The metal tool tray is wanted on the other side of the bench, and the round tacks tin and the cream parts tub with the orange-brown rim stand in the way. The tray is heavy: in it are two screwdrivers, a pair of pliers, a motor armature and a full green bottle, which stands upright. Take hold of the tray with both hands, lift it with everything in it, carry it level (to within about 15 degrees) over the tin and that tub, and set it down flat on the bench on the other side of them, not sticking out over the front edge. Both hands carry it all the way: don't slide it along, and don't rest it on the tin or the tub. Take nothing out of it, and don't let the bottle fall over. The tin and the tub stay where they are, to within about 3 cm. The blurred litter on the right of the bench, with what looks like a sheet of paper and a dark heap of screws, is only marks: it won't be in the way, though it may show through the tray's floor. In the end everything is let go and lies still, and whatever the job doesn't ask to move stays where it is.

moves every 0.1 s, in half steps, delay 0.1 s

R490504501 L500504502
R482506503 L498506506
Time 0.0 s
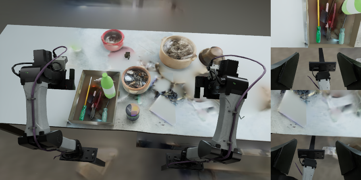C560 R585674341503589546600501493087 L409674353503588547600500494087

R461512505 L497512512
R447514506 L495514518
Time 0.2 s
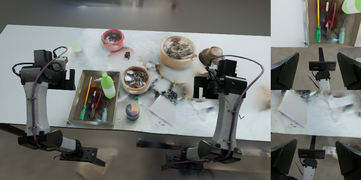C560 R582676341501590544600502495087 L409674353503589546600500494087

R433516505506504498495 L494520526504500500495
R427514504510508497495 L492524531508500501495
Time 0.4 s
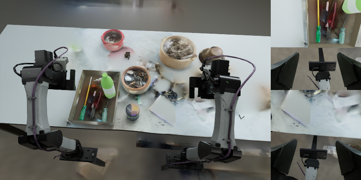C560 R576679342499591542600502497086 L409676354503589545600500494086

R425508506514510497493 L489524535510500501493
R427506510516512497500 L487520537512500499500
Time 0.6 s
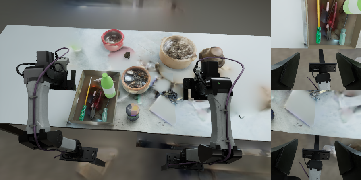C560 R568681342499590543600501499081 L409680356503590544600500494082

R431510515516514497494 L487514539516500499493
R431512515516514497500 L487512539518502499495
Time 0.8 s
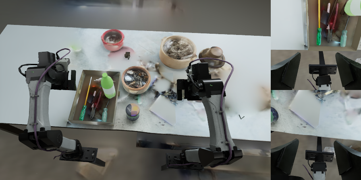C560 R561683342499590544600501499078 L408682358502589545600500495078

R431510515518514497493 L491514537518504499493
R430508517520514498495 L491508537522504500495
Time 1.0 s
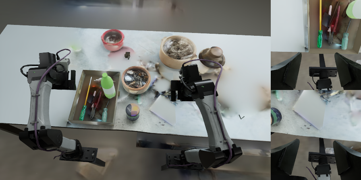C560 R556685343500589545600500499075 L407685359502589546600500495075

R430508517522516500492 L493504538524504498492
R430510519522516500494 L493500536526504498495
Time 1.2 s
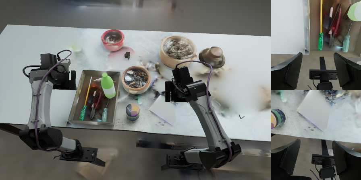C560 R549687343500588547600500500071 L406688361502588547600500495070

R430512521522516500492 L493496536528506498492
R428514522522514500495 L493496538528506498495
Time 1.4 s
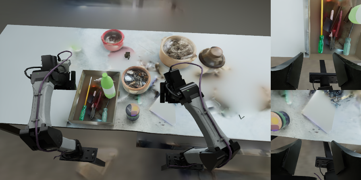C560 R543688343501586550600500499066 L406691363502587549600500496066

R428520526520514500492 L493496540528506500492
R426526528518514497495 L493496540530506500495
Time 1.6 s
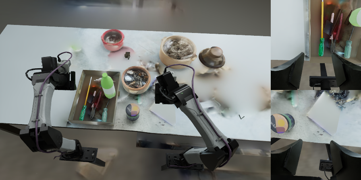C560 R536689344500584554600500499061 L405693365503586551600500495062

R426526528520514498492 L493496540530506500492
R424526528520514498495 L491494539532504498495
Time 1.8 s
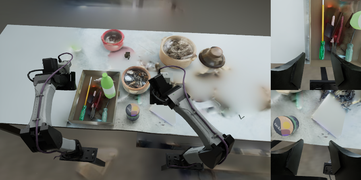C560 R527693345501582557600500498056 L405697367503584554600500495056

R426524526522514498493 L491490541532504498493
R426524528522512498500 L491492541532506498495
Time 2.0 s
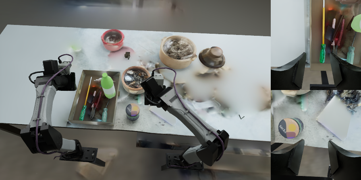C560 R520695346502580559600499498052 L404700369503582557600499496052

R426524528522512498494 L493492544534506501494
R426522528524512500500 L493492544534506501500
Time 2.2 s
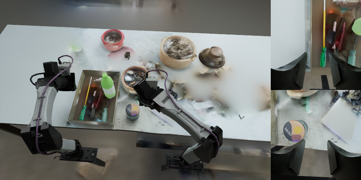C560 R515698346502579561600499498049 L403702370504581559600499496049

R424520528524512500495 L493490544534506501495
R419516530526510502500 L490488545536506501500
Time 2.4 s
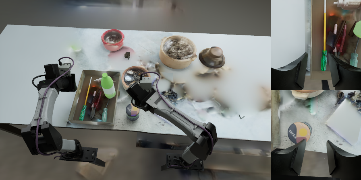C560 R509701347503577564600498498046 L403705372504579562600499495046

R417512532526510502500 L490488545536506501500
R415506534528510504500 L490488545536506501500
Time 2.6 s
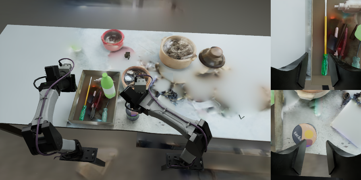C560 R503705347504575566600496498044 L402708374504576565600498495044

R415504534528510504500 L492488548536506501500
R417506532528510504500 L490490547536506501500
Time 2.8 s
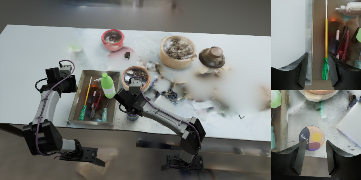C560 R494709349504572569600497497044 L401711376505573569600498495044

R417512530528510504500 L490494547534506501500
R417514530526510502500 L490496547534504501500
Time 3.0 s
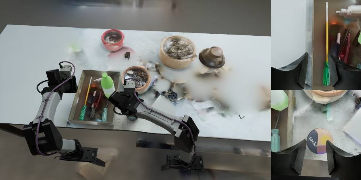C560 R489711349504570572600497497044 L401713377505570571600498495044

R422516528524510502500 L490502547532504500500
R426516526524508504500 L492510548528504500500
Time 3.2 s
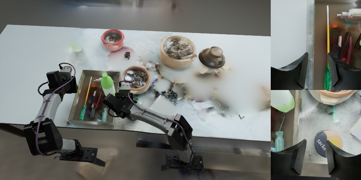C560 R483714350505567574600497497044 L400715379505567574600499495044

R434520525522508504500 L490518545524504500500
R436522525520508504500 L491524543520504500500
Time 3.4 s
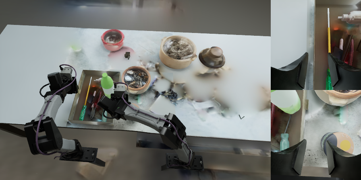C560 R477717351505565576600497496044 L400718381505564577600499494044

R438522525518508503500 L493528538518504499500
R448522522516508503500 L493524534516504499500
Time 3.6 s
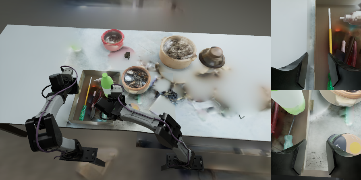C560 R472720352505563578600497496044 L400722382505563578600499494044

R465514515514506503500 L494514530516504499500
R475512514512506503500 L494508526514504499500
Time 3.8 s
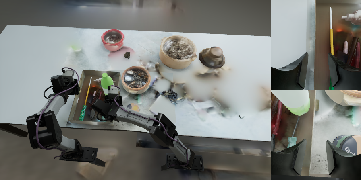C560 R467724353505562578600498496044 L399726384505562578600499494044

R479508514512506503500 L496506524514502499500
R479508514510506501500 L498510520512502499500
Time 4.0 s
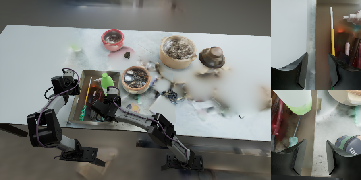C560 R467725353505561579600498495044 L399727384505562579600499494044

R481510513510506501500 L499510518510502499500
R483506511510506501500 L499504518510504499500
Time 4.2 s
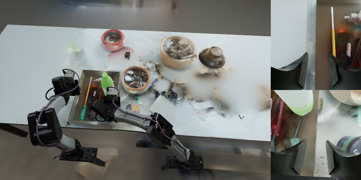C560 R465727354505561579600499495044 L399729384505561579600499494044

R493498508510506499500 L498490520510504499500
R499492508508504499500 L499478518512504499500
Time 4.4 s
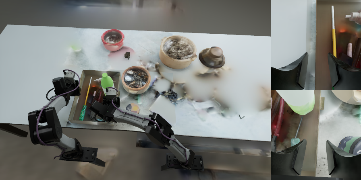C560 R465728354505561579600499495044 L399731385505561579600499494044

R504486506508504499500 L499472518512502499500
R504486506508504499500 L497470518512502499500
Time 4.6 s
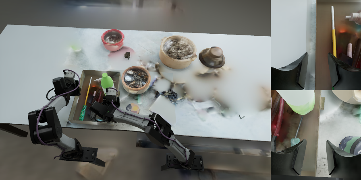C560 R464728354505561579600499495044 L399731385506561579600499494044

R504488506506504498500 L497472518512502501500
R506488506506504498500 L497472518512502501500
R504486506506504498500 L497472518512502501500
R504488506506504498500 L497472518512502501500
R504488506506504498500 L497472518512502501500
R504488506506504498500 L497472516512502499500
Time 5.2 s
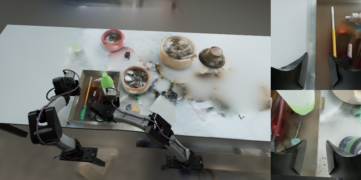C560 R464728354505561579600499495044 L399730385505560580600499494044

R504486506506504498500 L497476514510502499500
R504486506506504498500 L499480512508502501500
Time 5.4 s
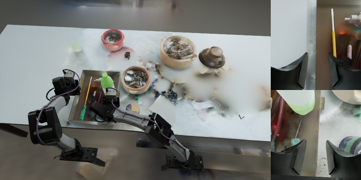C560 R464728354505561579600499495044 L399729386506559581600499493044

R504488506506504498500 L501482510
R504488506506504498500 L501484508
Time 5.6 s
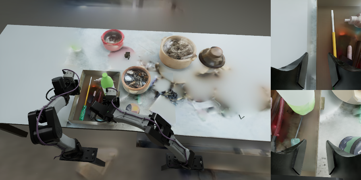C560 R465728354505561579600499495044 L399729386506558581600499493044

R504488506506504498500 L501484508
R504488504506504498500 L501484508
R504488506506504498500 L502484506
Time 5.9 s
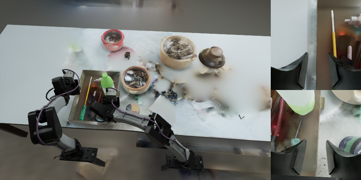C560 R465728354505561579600499494044 L399729386506558581600499493044

R504488504506504498500 L502484506
R502490504 L502484506
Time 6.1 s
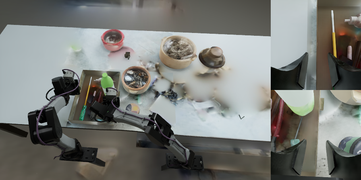C560 R465728354506560580600499494044 L399729386506558581600499493044

R502490502 L502484506
R502490502 L501484508
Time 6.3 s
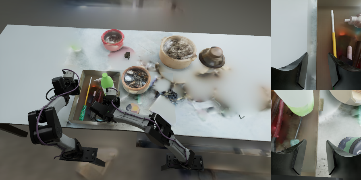C560 R465728354506560580600499494044 L399729386506558581600499493044

R500492502 L502484506
R500492502 L500486506
R500492502 L500486506
R500492502 L500486506
R500492502 L500486506
R500494500 L500486506
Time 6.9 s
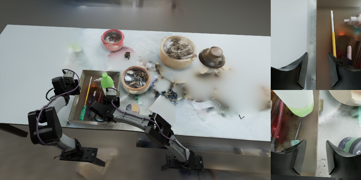C560 R465727355506559580600499493044 L399729386506558581600499493044

L500486506
R502502498 L500486506
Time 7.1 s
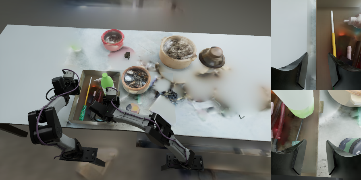C560 R465726355506558581600500493044 L399729386506558581600499493044

R504504498 L500486506
R504504498 L500486506
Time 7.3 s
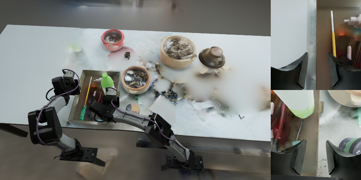C560 R464726355506558581600500493044 L399729387506558581600499493044

R504504498 L500488504
R504504498 L500492502
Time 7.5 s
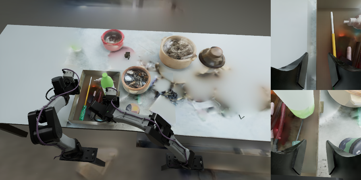C560 R464726355506558581600500493044 L399728387506557582600499493044

R504504498
R504504498
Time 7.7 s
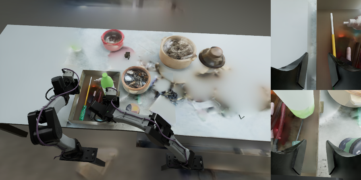C560 R464726355506558581600500493044 L399727387506557582600499493044

R504504498
R505516510 L499508510
R506526523 L498518520
R507548535 L500536530
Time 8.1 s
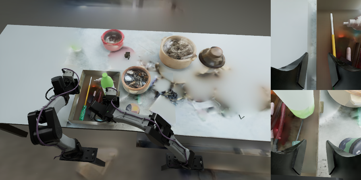C560 R464726355506558581600500493044 L398727388506556583600500493044

R507566543 L501560534
R507570543 L502576526492498497500
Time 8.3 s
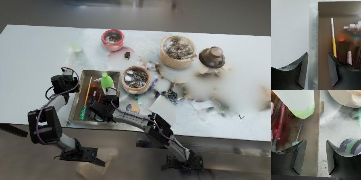C560 R464728356507558581600500492044 L398726390506554584600501493044

R509566535 L504572520492498497500
R504556522496494498500 L505556516
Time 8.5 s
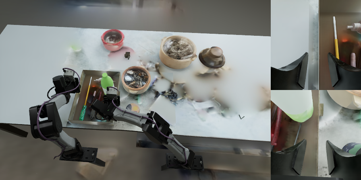C560 R465733361508557582600499491044 L397732392506555583600500493044

R501550514496494500500 L507550515
R499550510496494500494 L505552508496498498494
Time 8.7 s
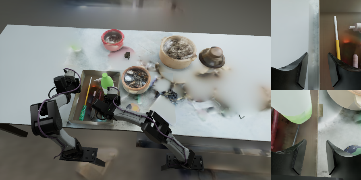C560 R465734361508557582600499491044 L397733393506555583600500493044

R501554508494494500494 L508556503494498498494
R504556504494494498493 L508560497490498497493
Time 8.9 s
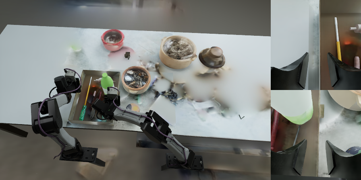C560 R465736362507556582600499492039 L397735395506553584600501492039

R506554502492496497500 L509564491488498497500
R506552500492496497493 L511566487486498497493
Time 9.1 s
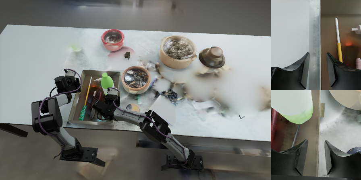C560 R465738362508556582600498492036 L397736395506553585600501492036

R506552500492496497495 L511568483486498497495
R508550501492496497491 L512568481486498497490
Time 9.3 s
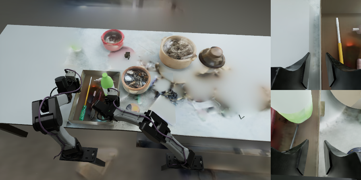C560 R465739362508556582600498492031 L397737396506553585600501492032

R508550499492496497493 L512572477484498497493
R510550499490496497485 L512574473482496495485
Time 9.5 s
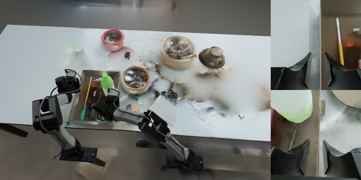C560 R465740362508557582600498492027 L397737396506553585600501492027

R510550497490496497489 L512576469480496494489
R510550497490496497479 L513576465480496496479
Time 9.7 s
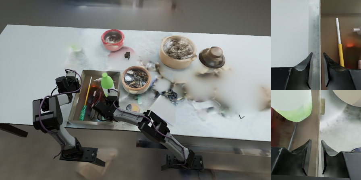C560 R465742362508557582600497492014 L398738396507553585600500491015

R510552497490496497485 L507578464480496496485
R497510508500496506494 L498550480488494501494
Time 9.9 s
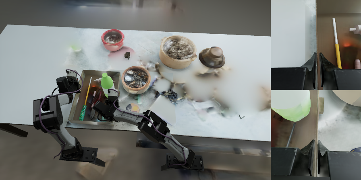C560 R466742362509557582600496492006 L399738396509552585600499491005

R488474519507498513495 L496524494498496502500
R482436529515500519495 L493496508506496504500
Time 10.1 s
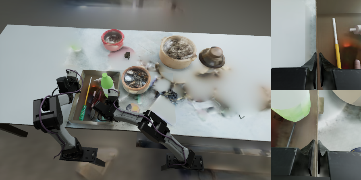C560 R466742362509557582600497491006 L399738396508552585600499491005

R475400538522504526495 L490468521514496505500
R477402538522504526495 L490470519514496505496
R477402538522504524495 L492470519514496505496
R477402536522502524495 L492470519514496505496
R477402538522502524495 L492470519514496505496
R477404538522504524495 L490470519514496505496
R477402538522504524495 L490470519514496505496
R477402536522502524495 L490472519514496505496
R477402536522502524495 L490472519514496505496
R477404538522502524495 L492496505504496504496
R477404536522502524495 L493520491492494501496
R477402538522502524495 L495528488490494501514
R477402538522504524495 L495536484488494501513
R477402538522504524495 L496548476484492501511
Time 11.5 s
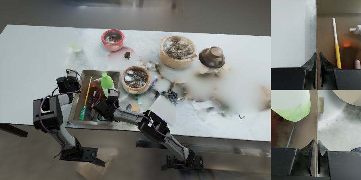C560 R466742362509557582600497491006 L399738396508552585600499491016

R477402538522502524495 L495562467478492500500
R477402536522502524495 L495574460474492500500
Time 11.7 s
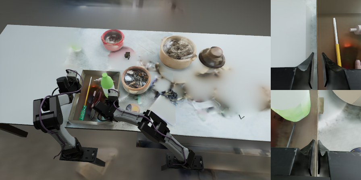C560 R466742362509557582600497491006 L399738396507552585600500491016

R477402536522502524495 L496586454470492500500
R477402538522502524495 L498592448468492500500
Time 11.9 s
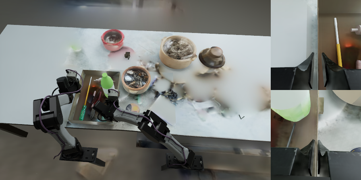C560 R466742362509557582600497491006 L398738396506553585600500493016

R477404536522502524495 L500600444466492497500
R477404536522502524495 L503604440464492497500
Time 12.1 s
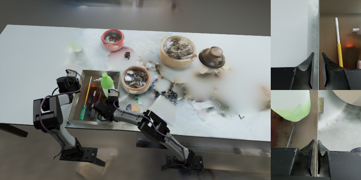C560 R466742362509557582600497491006 L398739396505553585600501493016

R477402538522502524495 L505606436462494497500
R477402536522502524495 L505600438464494497483
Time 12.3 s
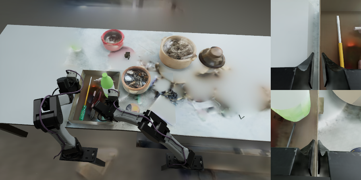C560 R466742362509557582600497491006 L398740396505554584600501494016

R477402538522502524495 L505594440466494495483
R477402536522502524495 L499594440466492497492
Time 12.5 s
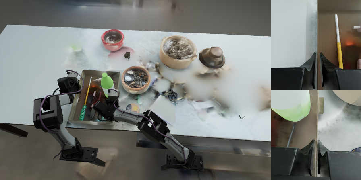C560 R466742362509557582600497491006 L399740396506554584600500493004

R477404536522502524495 L497592442466492497500
R477402536522502524495 L497594442466492497500
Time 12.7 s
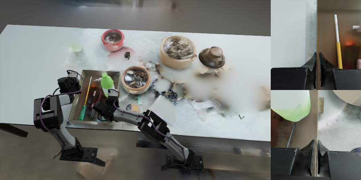C560 R466742362509557582600497491006 L399740396506554584600500493005

R477402536522502524495 L497592442466492497500
R477404536522502524495 L497558464480494498496
R477402536522502524495 L495522488494496500496
R477402536522502524495 L495486508506500500496
R477402536522504524495 L494450526520502504496
R477404536522502524495 L494452526520500504496
R477402536522502524495 L494452526518500503496
R477402536522502524495 L494454526518500503496
R477404536522502524495 L494454526518500503496
R477402536522502524495 L494454526518500503496
R477402536522502524495 L494454526518500503496
R477404536522502524495 L494454526518500503496
R477404536522502524495 L494454526518500503496
R477404536522502524495 L494454526518500503496
R477402536522502524495 L494454524518500503496
R477402536522502524495 L494456524518500503496
R477404536522502524495 L494456524518500503496
R477404536522502524495 L494456524518500503496
R477404536522502524495 L494456524518500503496
R477404536522502524495 L494456524518500503496
R477404536522502524495 L494456524518502503496
R477406534522504524495 L496458524518502503496
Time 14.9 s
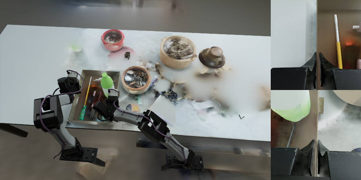C560 R466742363508557582600498492006 L398740396506554584600500493005

R480408531522504522495 L498458524518502503496
R482408529520506522495 L502458524516504503496
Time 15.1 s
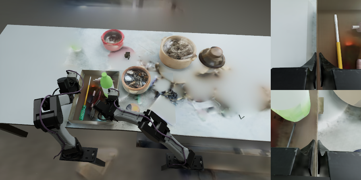C560 R465742363508557582600498492006 L398740396505554584600500494005

R482408527522506522495 L502458522516504503496
R482408527520506522495 L502458522516504503496
R482408527520506522495 L502458524516504503496
R482408527522506522495 L502458524516504503496
R482408527522506522495 L502458522516504503496
R482408527520506522495 L502458522516504503496
R482408527522506522495 L502458524516504503496
R482408527522506522495 L502458524518504503496
R482408527522506522495 L502458524516504503496
R482408527520506522495 L502458522516504503496
R482408527522506522495 L502458524516504503496
R482410527520506522495 L502458524516504503496
R480404529524508522495 L502458522516504503496
R479400533526510522495 L502458524516504503496
R479398533528510522495 L502458522516504503496
R479398533528510522495 L502458522516504503496
R479398533528510522495 L502458522516504503496
R479400533528510522495 L502458522516504503496
R479398533528510522495 L502458524516504503496
R479400533526510522495 L502458522516504503496
R479400533526510522495 L502460522516504503496
R480400531526510522495 L502460522516504503496
R480400531526510522495 L502460522516504503496
R480400531526510522495 L502460522516504503496
R480400531526510522495 L502460522516504503496
R480400531526510522495 L502460522516504503496
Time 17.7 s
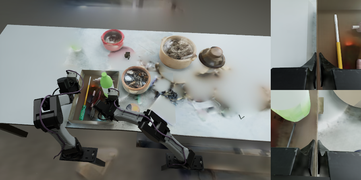C560 R465742363507557582600498492006 L398740396505554584600500494005

R480404531526510522495 L502462522516504503496
R482410529525510520495 L500472520514504503496
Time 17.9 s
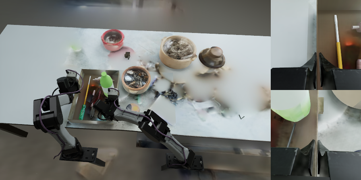C560 R465739364507555583600499492006 L398737397505552585600500494005

R482426525521508520495 L499486514510502503496
R482440521519506518495 L498500506506500504496
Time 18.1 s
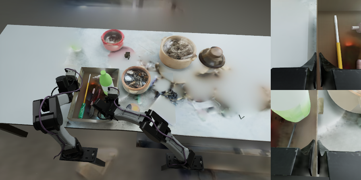C560 R465736365508553584600500491006 L398734398506549587600499493005

R481444515515506517495 L494500502
R483440513513506515495 L494494502
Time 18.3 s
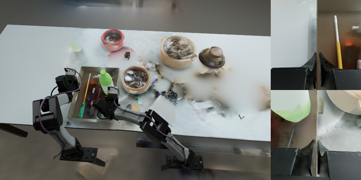C560 R465736365508553584600500491006 L398734398506549587600499493005

R485434507511504513495 L492480501502500504496
R488428503509504509495 L490468499
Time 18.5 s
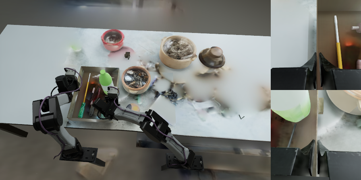C560 R465736365508553584600500491006 L398733398506549587600499493005

R490424495506504504495 L490458497498500504496
R495424490504504500495 L490454493
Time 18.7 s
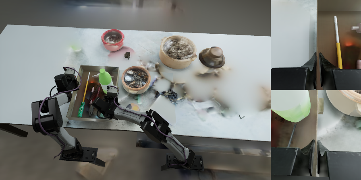C560 R465733365507553585600500491006 L397730399506548587600500494005

R501426484500504498495 L493446489
R508430481498504494495 L493444485494500504496
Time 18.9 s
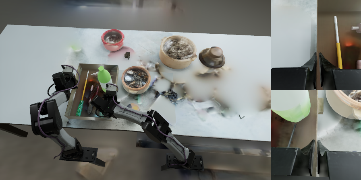C560 R464728366507553584600500491006 L397725399505548588600500494005

R512428473497502492495 L493438481492500503496
R514428469495502490495 L491430481492500503496
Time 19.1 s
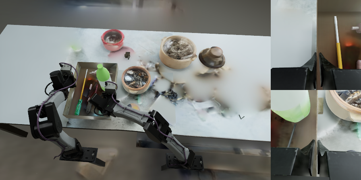C560 R463722365507553584600500491006 L396719398505548588600500494005

R531442464491504485495 L500430478492500503496
R547460460489504481495 L510432475492500501496
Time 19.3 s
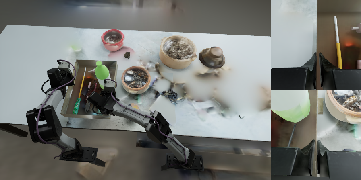C560 R463713364507554584600500492006 L396710397505548587600500494005

R563478459491504483495 L534456471490500501496
R577490462491504487495 L553476468488500501496
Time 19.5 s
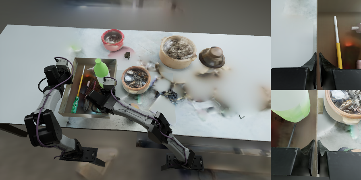C560 R464707362506553584600501492006 L397704394505549587600500494005

R591512461491504485495 L571504469488498501496
R599528466491506487495 L576524472486498501496
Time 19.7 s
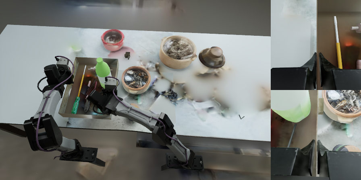C560 R468704359506554584600501492006 L401702393506550587600500493005

R598544474491506487495 L574530476490494503496
R598556476491504487495 L570536475492492505496
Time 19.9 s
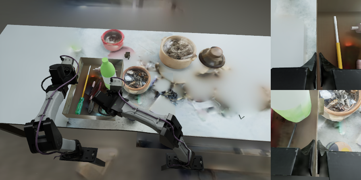C560 R476702357507554584600501491005 L409700391508550586600499491005

R598564476489504487495 L568540477492490505496
R600566478489502487495 L568538479492488505496
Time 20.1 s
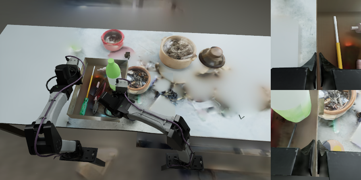C560 R484702354508554584599502490005 L419700389509550586599500489005

R598564480489502487495 L567538487492486505496
R598562482491502485495 L567538493492486505496
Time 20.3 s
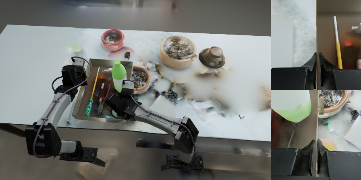C560 R490702353508555583599502489005 L424700388510551586599500489005

R592562479491502485495 L562540499491484507496
R588564481489500487495 L558540497491482507496
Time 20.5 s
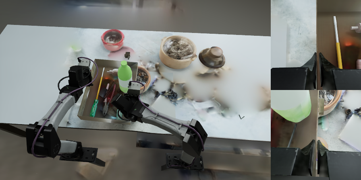C560 R498702351509555583599502488005 L432700387510551586599500488005

R588564481489500487496 L558540497491482509496
R586566483489500489495 L558542499491482511496
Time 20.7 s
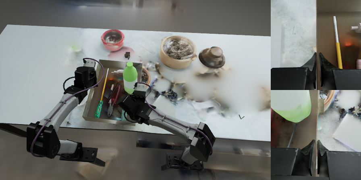C560 R505702349509554583599502488005 L439700386511551586599500487005

R585566485489500489495 L562540503491482511496
R585564491491502491495 L564540507491480513496
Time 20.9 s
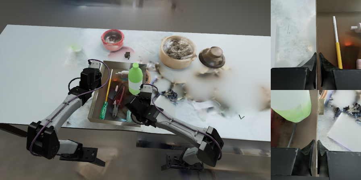C560 R514702347509555583599503488005 L448700383512551585599500486005

R581564492491500491495 L562542509491480513496
R579562494490500493495 L560544509493478515496
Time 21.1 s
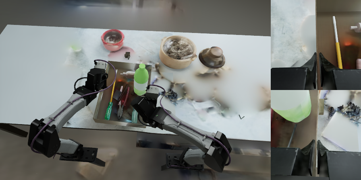C560 R521702346509554583599503487005 L456699383513551585599501485005

R574562498490498493495 L558546506493476517496
R568560499490496495495 L554548508493476517496
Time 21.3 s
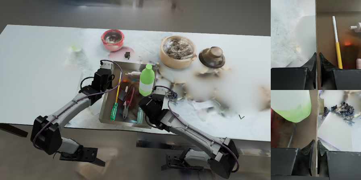C560 R529702345510554584599504486005 L464699382513551585599501484005

R566558505492494497495 L553548510492476519496
R561554511492494499495 L551548510494474520496
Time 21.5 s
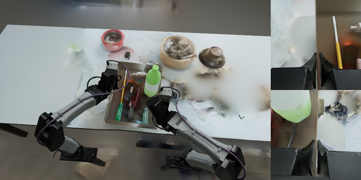C560 R536702344510554584599504486005 L472699382514551585599501483005

R557550514494492502496 L549548510494474522496
R553544520496490502495 L547548510494474522496
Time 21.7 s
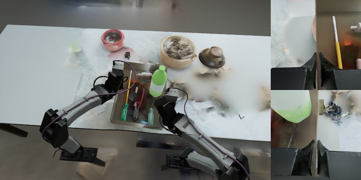C560 R544702343511553584599504485005 L480699381514551585598501483005

R550540526500486504495 L545546512496474524496
R546534532502484506496 L543548511498472524496
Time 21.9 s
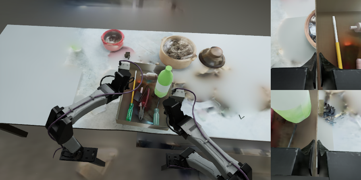C560 R551702343512553584599504484006 L488699381515551585598501482005

R545530538504482506495 L541546513498472524496
R543524543506480506495 L537546515500472524496
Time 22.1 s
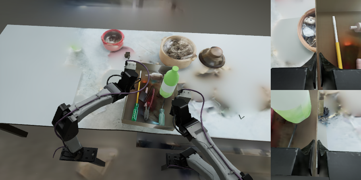C560 R557702342512552585599504483005 L494699381515551584598501481005

R540518549510476507495 L535546515500472526496
R540522555508474505496 L531544514502470526496
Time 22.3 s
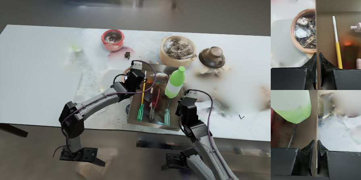C560 R566702342513552585598504482005 L503699381516552584598501480005

R540528559506472504495 L529542516502470526496
R539530563506470504495 L525540516504470526496
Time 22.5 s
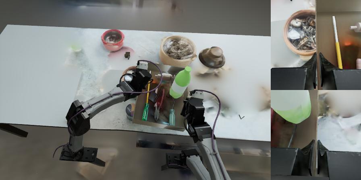C560 R573703342514552584598504481006 L511700382516552584598501480005

R539534563508466505495 L525540516504470526496
R543536566508464505495 L523540516506470527496
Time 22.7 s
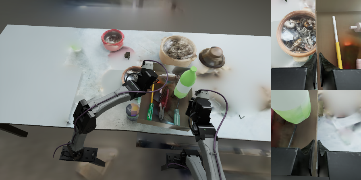C560 R578703341515552584598504480006 L516700382517553583598502479005

R543544570510462505495 L522550522506470527496
R542552574512462505495 L522558526506470525496
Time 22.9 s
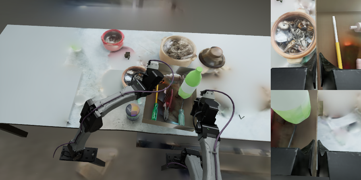C560 R585704342515553584598504480006 L523701382517553583598502479005

R528566576512460505495 L515566537508472521496
R516576579514460505495 L506572547511472515496
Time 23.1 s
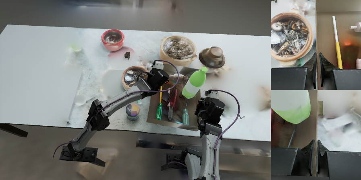C560 R593707343516553583598504479006 L531704384517554583598502478005

R493586584514460505495 L486580553511472513496
R480594583515460507495 L474584556511472515496
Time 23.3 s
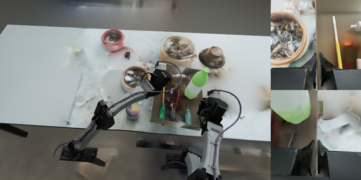C560 R595711345516554583598503479006 L533709385517554582598502479005

R472584580516464505495 L468586552511474517496
R470572576518466503495 L464586549511476517496
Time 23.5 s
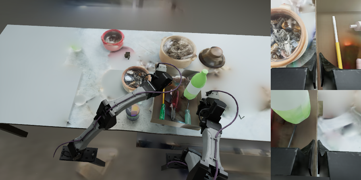C560 R596720347514556582598504481006 L533717387514556581598504480005

R468564574520468502495 L464582549513478515496
R470568572520470502495 L464588551515478513496
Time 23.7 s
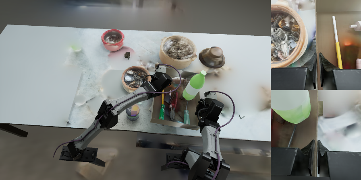C560 R596723348513556582598504481006 L533720388514557581598504481005

R471572566520470502495 L464592549513478513496
R468576556518472503495 L467594544511478515496
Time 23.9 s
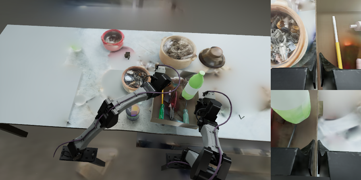C560 R596728352513555583598503482006 L533724391513556582598504482005

R464570545516472503495 L467586536511480515496
R463560539516472503495 L466578529511480515496
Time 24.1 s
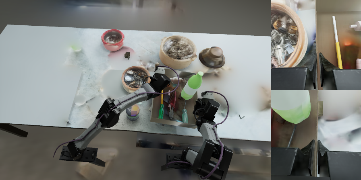C560 R597731353513555582598504482006 L533728392513556582598504481005

R463552535518472503495 L462570527513480513496
R463552533518472505495 L462568525513480513496
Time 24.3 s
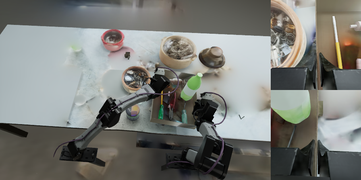C560 R597735353513555582598503482006 L534731393513556582598504481005

R462560519510474507495 L463574517509482515496
R459570507503476508495 L463580511505484518496
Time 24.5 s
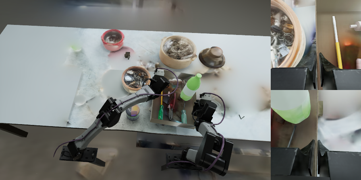C560 R597737354514555583598503482006 L534734393514555582598503481005

R461572491495480510495 L467582505503486518496
R461578481489482511495 L468586500498488520496
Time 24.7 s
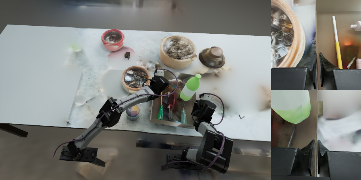C560 R597738354514554583598502482006 L534735394514555582598503481005

R460584473483484515495 L466590495496490522496
R458586471481484515495 L462590495496490522496
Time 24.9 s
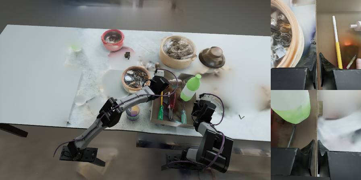C560 R598738354515554583598502481006 L534736394515555582598502481005

R458592467479484516495 L460592493494490524496
R457596461477484518495 L461594491494490526496
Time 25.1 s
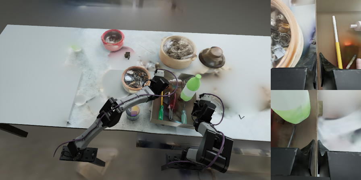C560 R598738354516554582598501480006 L535736394515555582598502481005

R457600457475486518495 L459596489492490525496
R458602453471486518495 L459600489492492525496
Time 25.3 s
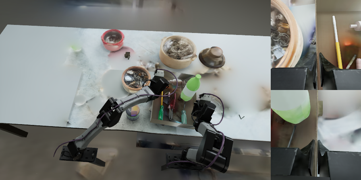C560 R598738354516554582598501480006 L535736394515555582598501481005

R456606448468488520495 L459602487490492527496
R456610442466488519495 L459604485490494527496
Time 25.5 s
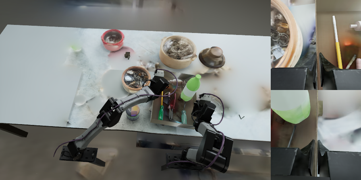C560 R598738354516554582598501480006 L535737394516555582598501480005

R456610442466488521495 L459604485490494529496
R454610444466488521495 L457602485490492529496
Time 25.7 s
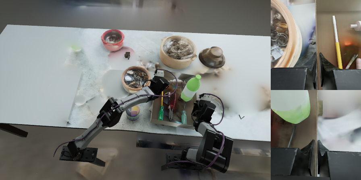C560 R598739354517555582598500480006 L535737394516555582598501480005

R454608444468488522495 L455600484490492529496
R454608446468486522495 L455598484490492529496
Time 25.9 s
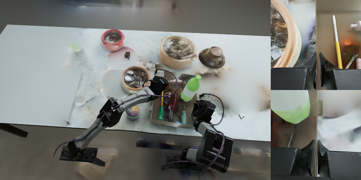C560 R598739353517555582598500479006 L535738394517555582598500480005

R454608446468486522495 L453596484492492529496
R454606446468486522495 L453596484492492529496
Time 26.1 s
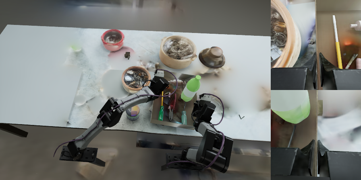C560 R598739353517556581598500479006 L536738394517556581598500479005

R454606448468486522495 L453596484492492529496
R452606448470486522495 L453596486492490531496
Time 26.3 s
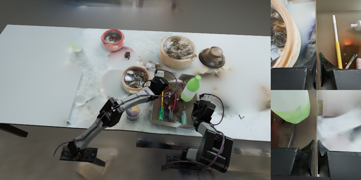C560 R598739353518556581598500479006 L536738394517556581598500479005

R452604448470486522495 L451594486492490531496
R452604450470486522495 L453590486492490531496
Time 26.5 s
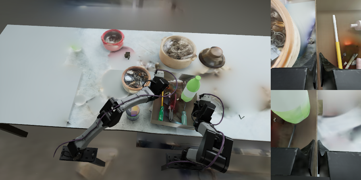C560 R599739353518556581598500478006 L536739393518556581598499479005

R452604450470484522495 L451586488494490532496
R450602452472484522495 L451584488494490532496
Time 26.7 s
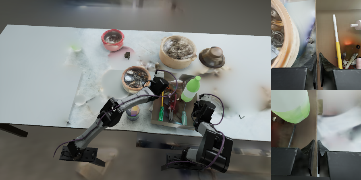C560 R599740353518557580598499478006 L536739393518556581598499479005

R450602452472484522495 L451584488494490532496
R452602452472484522495 L451584488494490532496
R450602452472484522495 L449584488494490532496
R450602452472484522495 L449584488494490532496
R450602452472484522495 L451584488494490532496
R450602452472484522495 L451582488494490532496
R450600452472484522495 L451582488494490532496
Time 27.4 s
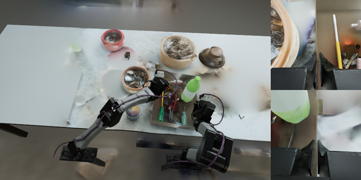C560 R599740352518557580598499478006 L536739393518556581598499479005

R451596456474484522495 L449580490494490532496
R455588460474484522495 L449578490494490530496
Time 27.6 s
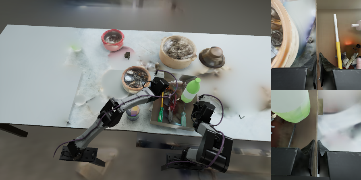C560 R598741352518557580598499478006 L536740393518556581598500479005

R455588460474484522495 L449578490494490530496
R455588460474484522495 L449578490494490530496
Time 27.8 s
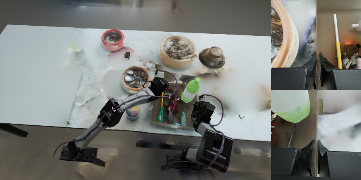C560 R598741352518557580598499478006 L536740393517556581598500479005

R455588460474484522495 L449578490494490530496
R453588460474484522495 L449578490494490530496
R453588460474484522495 L449576490494490530496
R455588460474484522495 L451576490494490530496
R455588460474484522495 L451574490492492529496
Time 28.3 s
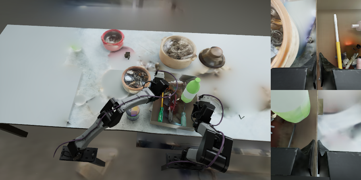C560 R598741352518557580598499478006 L536740393517556581598500480005

R455588460474484522495 L451574490492492527496
R453588460474484522495 L451574490492492527496
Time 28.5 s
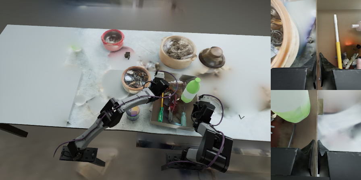C560 R598741352518557580598499478006 L536740393517555582598500480005

R453588460474484522495 L453574490492492527496
R455588460474486522495 L453574490490494527496
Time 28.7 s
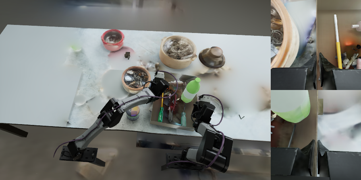C560 R598741352518557580598499478006 L536740393516555582598500480005

R455588460474484522495 L453574488490494529496
R455588460474484522495 L453574488490494527496
R453588460474484522495 L455574488490494529496
R451588456472486522495 L453574488490494527496
R450586450470486524495 L455574486490494529496
R448586448470488524495 L455574488490494529496
R448586448470488524495 L455574488490494527496
R448586448470488524495 L453574488490494527496
R448586448470488524495 L453574488490494529496
R448586448470488524495 L455574488490494529496
R450586448470488524495 L453574488490494527496
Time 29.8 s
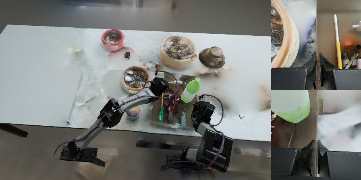C560 R598741352518557580598499478006 L536740393516555582598500480005

R450584448468488524495 L453574488490494529496
R452584448468488524495 L455574488490494529496
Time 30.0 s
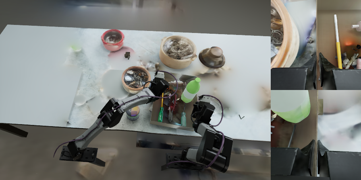C560 R598741352519556581598499478006 L536740393516555582598500480005

R452584448468488524495 L455574486490494529496
R452582448468488524495 L453574488490494527496
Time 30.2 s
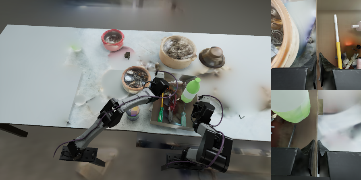C560 R598741352519556581598499478006 L536740393516555582598500480005

R450584450468488526495 L453574488490494527496
R450584450466488525495 L453574488490494529496
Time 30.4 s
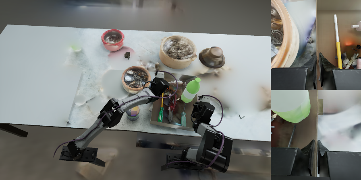C560 R598741352519556581598499478006 L536740393516555582598500480005

R450584448466488525495 L455574486490494529496
R452582450468488526495 L453574488490494529496
R452584448466488525495 L453574488490494527496
R450584450466488525495 L453574488490494527496
R450584448466488525495 L453574488490494529496
R450584450466488525495 L455574488490494529496
R452584448466488525495 L455574488490494527496
R452584450466488525495 L455574488490494527496
R452584450468488526495 L453574488490494529496
R450584448466488525495 L455574488490494529496
R450584450466488525495 L455574488490494529496
R452584450466488525495 L453574488490494527496
R452584448466488525495 L453574488490494527496
R450584450466488525495 L455574488490494529496
R455568460474488522495 L459574483488496527496
R460554473480486521495 L463572481486498525496
R464544479485488517521 L467566481486498523522
R467532487489488515521 L469558484486498519522
R471514488489488515526 L473532480489498517527
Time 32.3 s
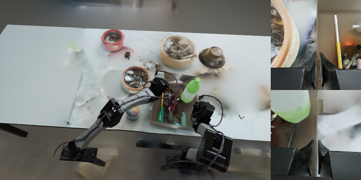C560 R599740352519555581598497479025 L536739393516554583598501481024

R471498486491488517510 L476512474489500517511
R474482478489490517506 L479488466489500515506
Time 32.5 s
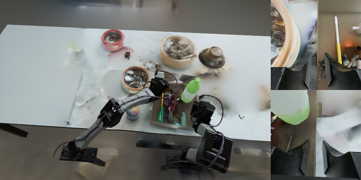C560 R599737352520552583598496479033 L536739394515554583598501482034

R474478472486492519500 L483464461489500511500
R471480462482492521505 L484444453489502509505
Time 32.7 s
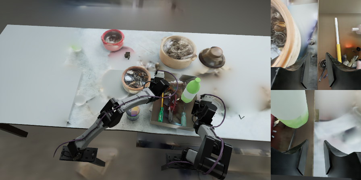C560 R601730353523548585597494478034 L536736394516552584598500482034

R468488453478492522505 L482436448489502509505
R462504447474492524508 L476456448487500513508
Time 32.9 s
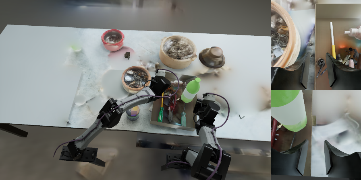C560 R602725352524545586597493476037 L538729393518550585598498481037

R458516445472492526505 L472482450485500517505
R457538455470490528500 L469520455480500521500
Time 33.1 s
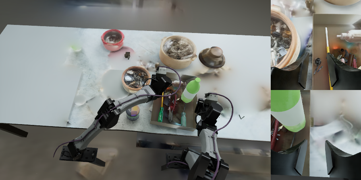C560 R602719349526544586597492475041 L539720391520547586598495480041

R459552465470490528500 L465546459478500522500
R462560475470488528500 L467554465478498522500
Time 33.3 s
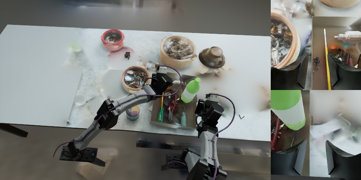C560 R602718347526545586596492475043 L539718390520546586598495480043

R462556479474488526500 L466552467478498520500
R463550483478488526500 L466552467478498520500
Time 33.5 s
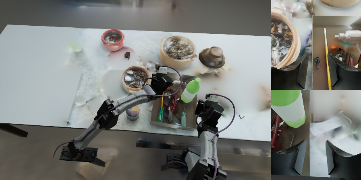C560 R601719346526547584596492475043 L538718390519547586598496480043

R463546487480488527500 L468550467478500520500
R465546487480488527500 L468550467478500520500
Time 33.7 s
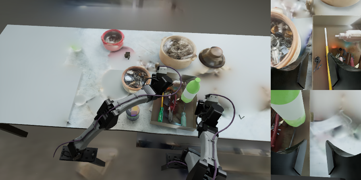C560 R601719346526548584596492475043 L538718390519547586598496480043

R463546487480488527500 L470550468479500518500
R463546487480488525500 L470550468481500519500
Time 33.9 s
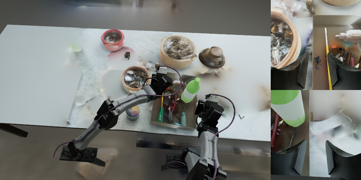C560 R602719346526548584596491475043 L538718390519547586598496480043

R461546489480488527500 L470550468481500519500
R461546489480488527500 L470550468481500519500
R461546489480488527500 L470550468481498519500
R461546489480488527500 L470550468481498519500
R461546489480488527500 L470548470481500519500
R463544489480488525500 L470548470481500519500
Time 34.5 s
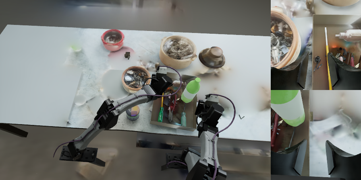C560 R602720345526549583596492475043 L538719390519548586598496481043

R463540487484488523500 L470548470481500519500
R467530489488490519500 L470548470481500519500
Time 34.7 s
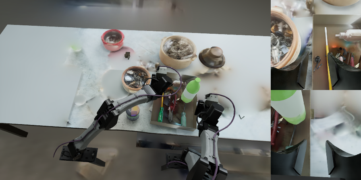C560 R601722345523553581597494476043 L538719390519548586598496481043

R471522492493492515500 L470548470481500519500
R473520492493492515500 L470546470481500519500
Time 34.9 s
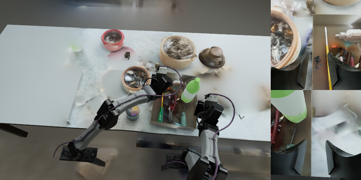C560 R600722345523553581597494476043 L538719390519548586598496481043

R475520492493492513500 L470546470481500519500
R475520492493492513500 L472544472482500519500
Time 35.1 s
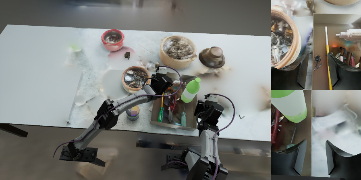C560 R600722345523554581597495476043 L538719389518549585598496481043

R475520492493492513500 L474542474482500519500
R475520492493492513500 L476542474485502517500
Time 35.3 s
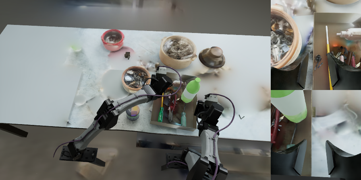C560 R600722345523554581597495476043 L537720389518549585598497481043

R475520492493492513500 L478540476485502517500
R475520492493492513500 L478538476485502517500
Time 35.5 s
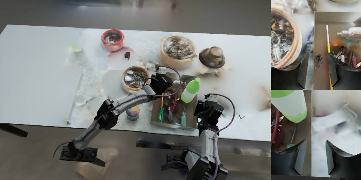C560 R600723345522554581597495477043 L537720389518550585598497481043

R478518494493494511500 L480538476485502515500
R484514495495496510500 L480538476485502515500
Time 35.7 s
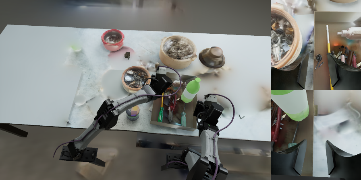C560 R599723344520555581598497478043 L537720389518550585598497481043

R490508497498496506500 L480538476485502515500
R494504500 L480538476485502515500
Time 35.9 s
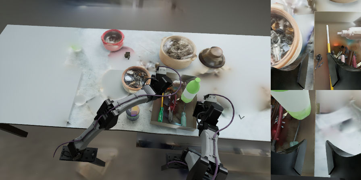C560 R598724344518556581598499479043 L537720389518550585598497481043

R496504500 L480536476485502515500
R498504500 L480536478487502515500
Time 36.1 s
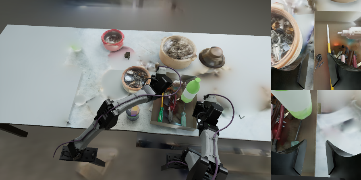C560 R597724344517557581598499480043 L537720389517550585598498482043

R498504498 L483532481487502513500
R500504498 L485528481489502511500
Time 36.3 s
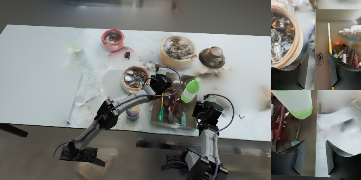C560 R597724344517556581598500480043 L536721388516551584598499482043

R500504498 L487528483489502511500
R500504498 L487526483489502511500
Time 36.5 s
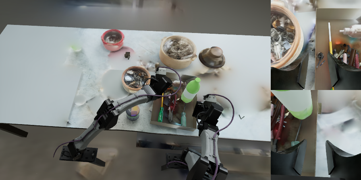C560 R597724344517556581598500480043 L536721388516552584598499482043

R500504498 L487526483489502511500
R500504498 L487524483491502511500
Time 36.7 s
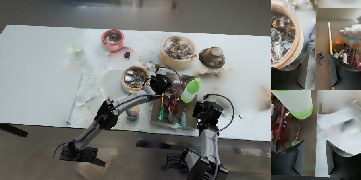C560 R597724344517556581598500480043 L536721388516552584598499482043

R500504498 L489524485491502509500
R500504498 L489524485491502509500
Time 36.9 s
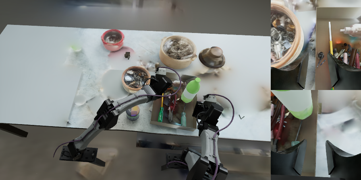C560 R597724344516557581598500480043 L536722388516552584598499482043

L489524485491502509500
L489524487491502509500
L489522487491502509500
L489522487491502509500
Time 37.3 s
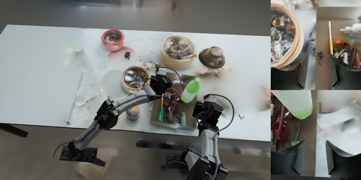C560 R597725344516557581598500480043 L536722387516553584598500482043

L491520487491502507500
L491520489493502508500
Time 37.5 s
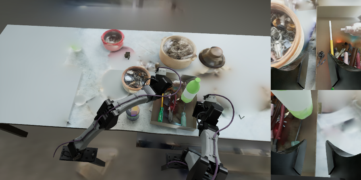C560 R597725344516557581598500480043 L535722387515553583598500482043

L493518489493502508500
L493518489493502508500
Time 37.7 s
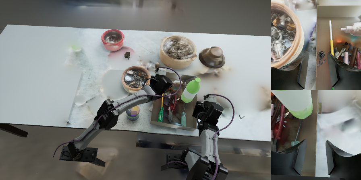C560 R597725344516557581598500480043 L535723387515553583598501482043

L493518489493502508500
L493518489493502508500
L493516489493502508500
L493518489493502508500
L493518489493502508500
L493516489494502506500
L493516489494502506500
L493516491494502506500
L493516491494502506500
L495514492494502506500
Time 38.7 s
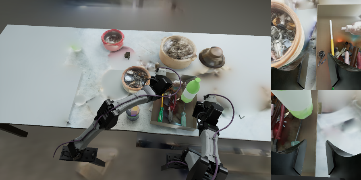C560 R597725344516557581598500480043 L535723387515553583598501482043

L493514491494502506500
L495514492494502506500
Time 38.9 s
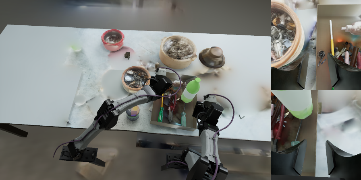C560 R597725344516557581598500480043 L535723387515553583598501482043

done
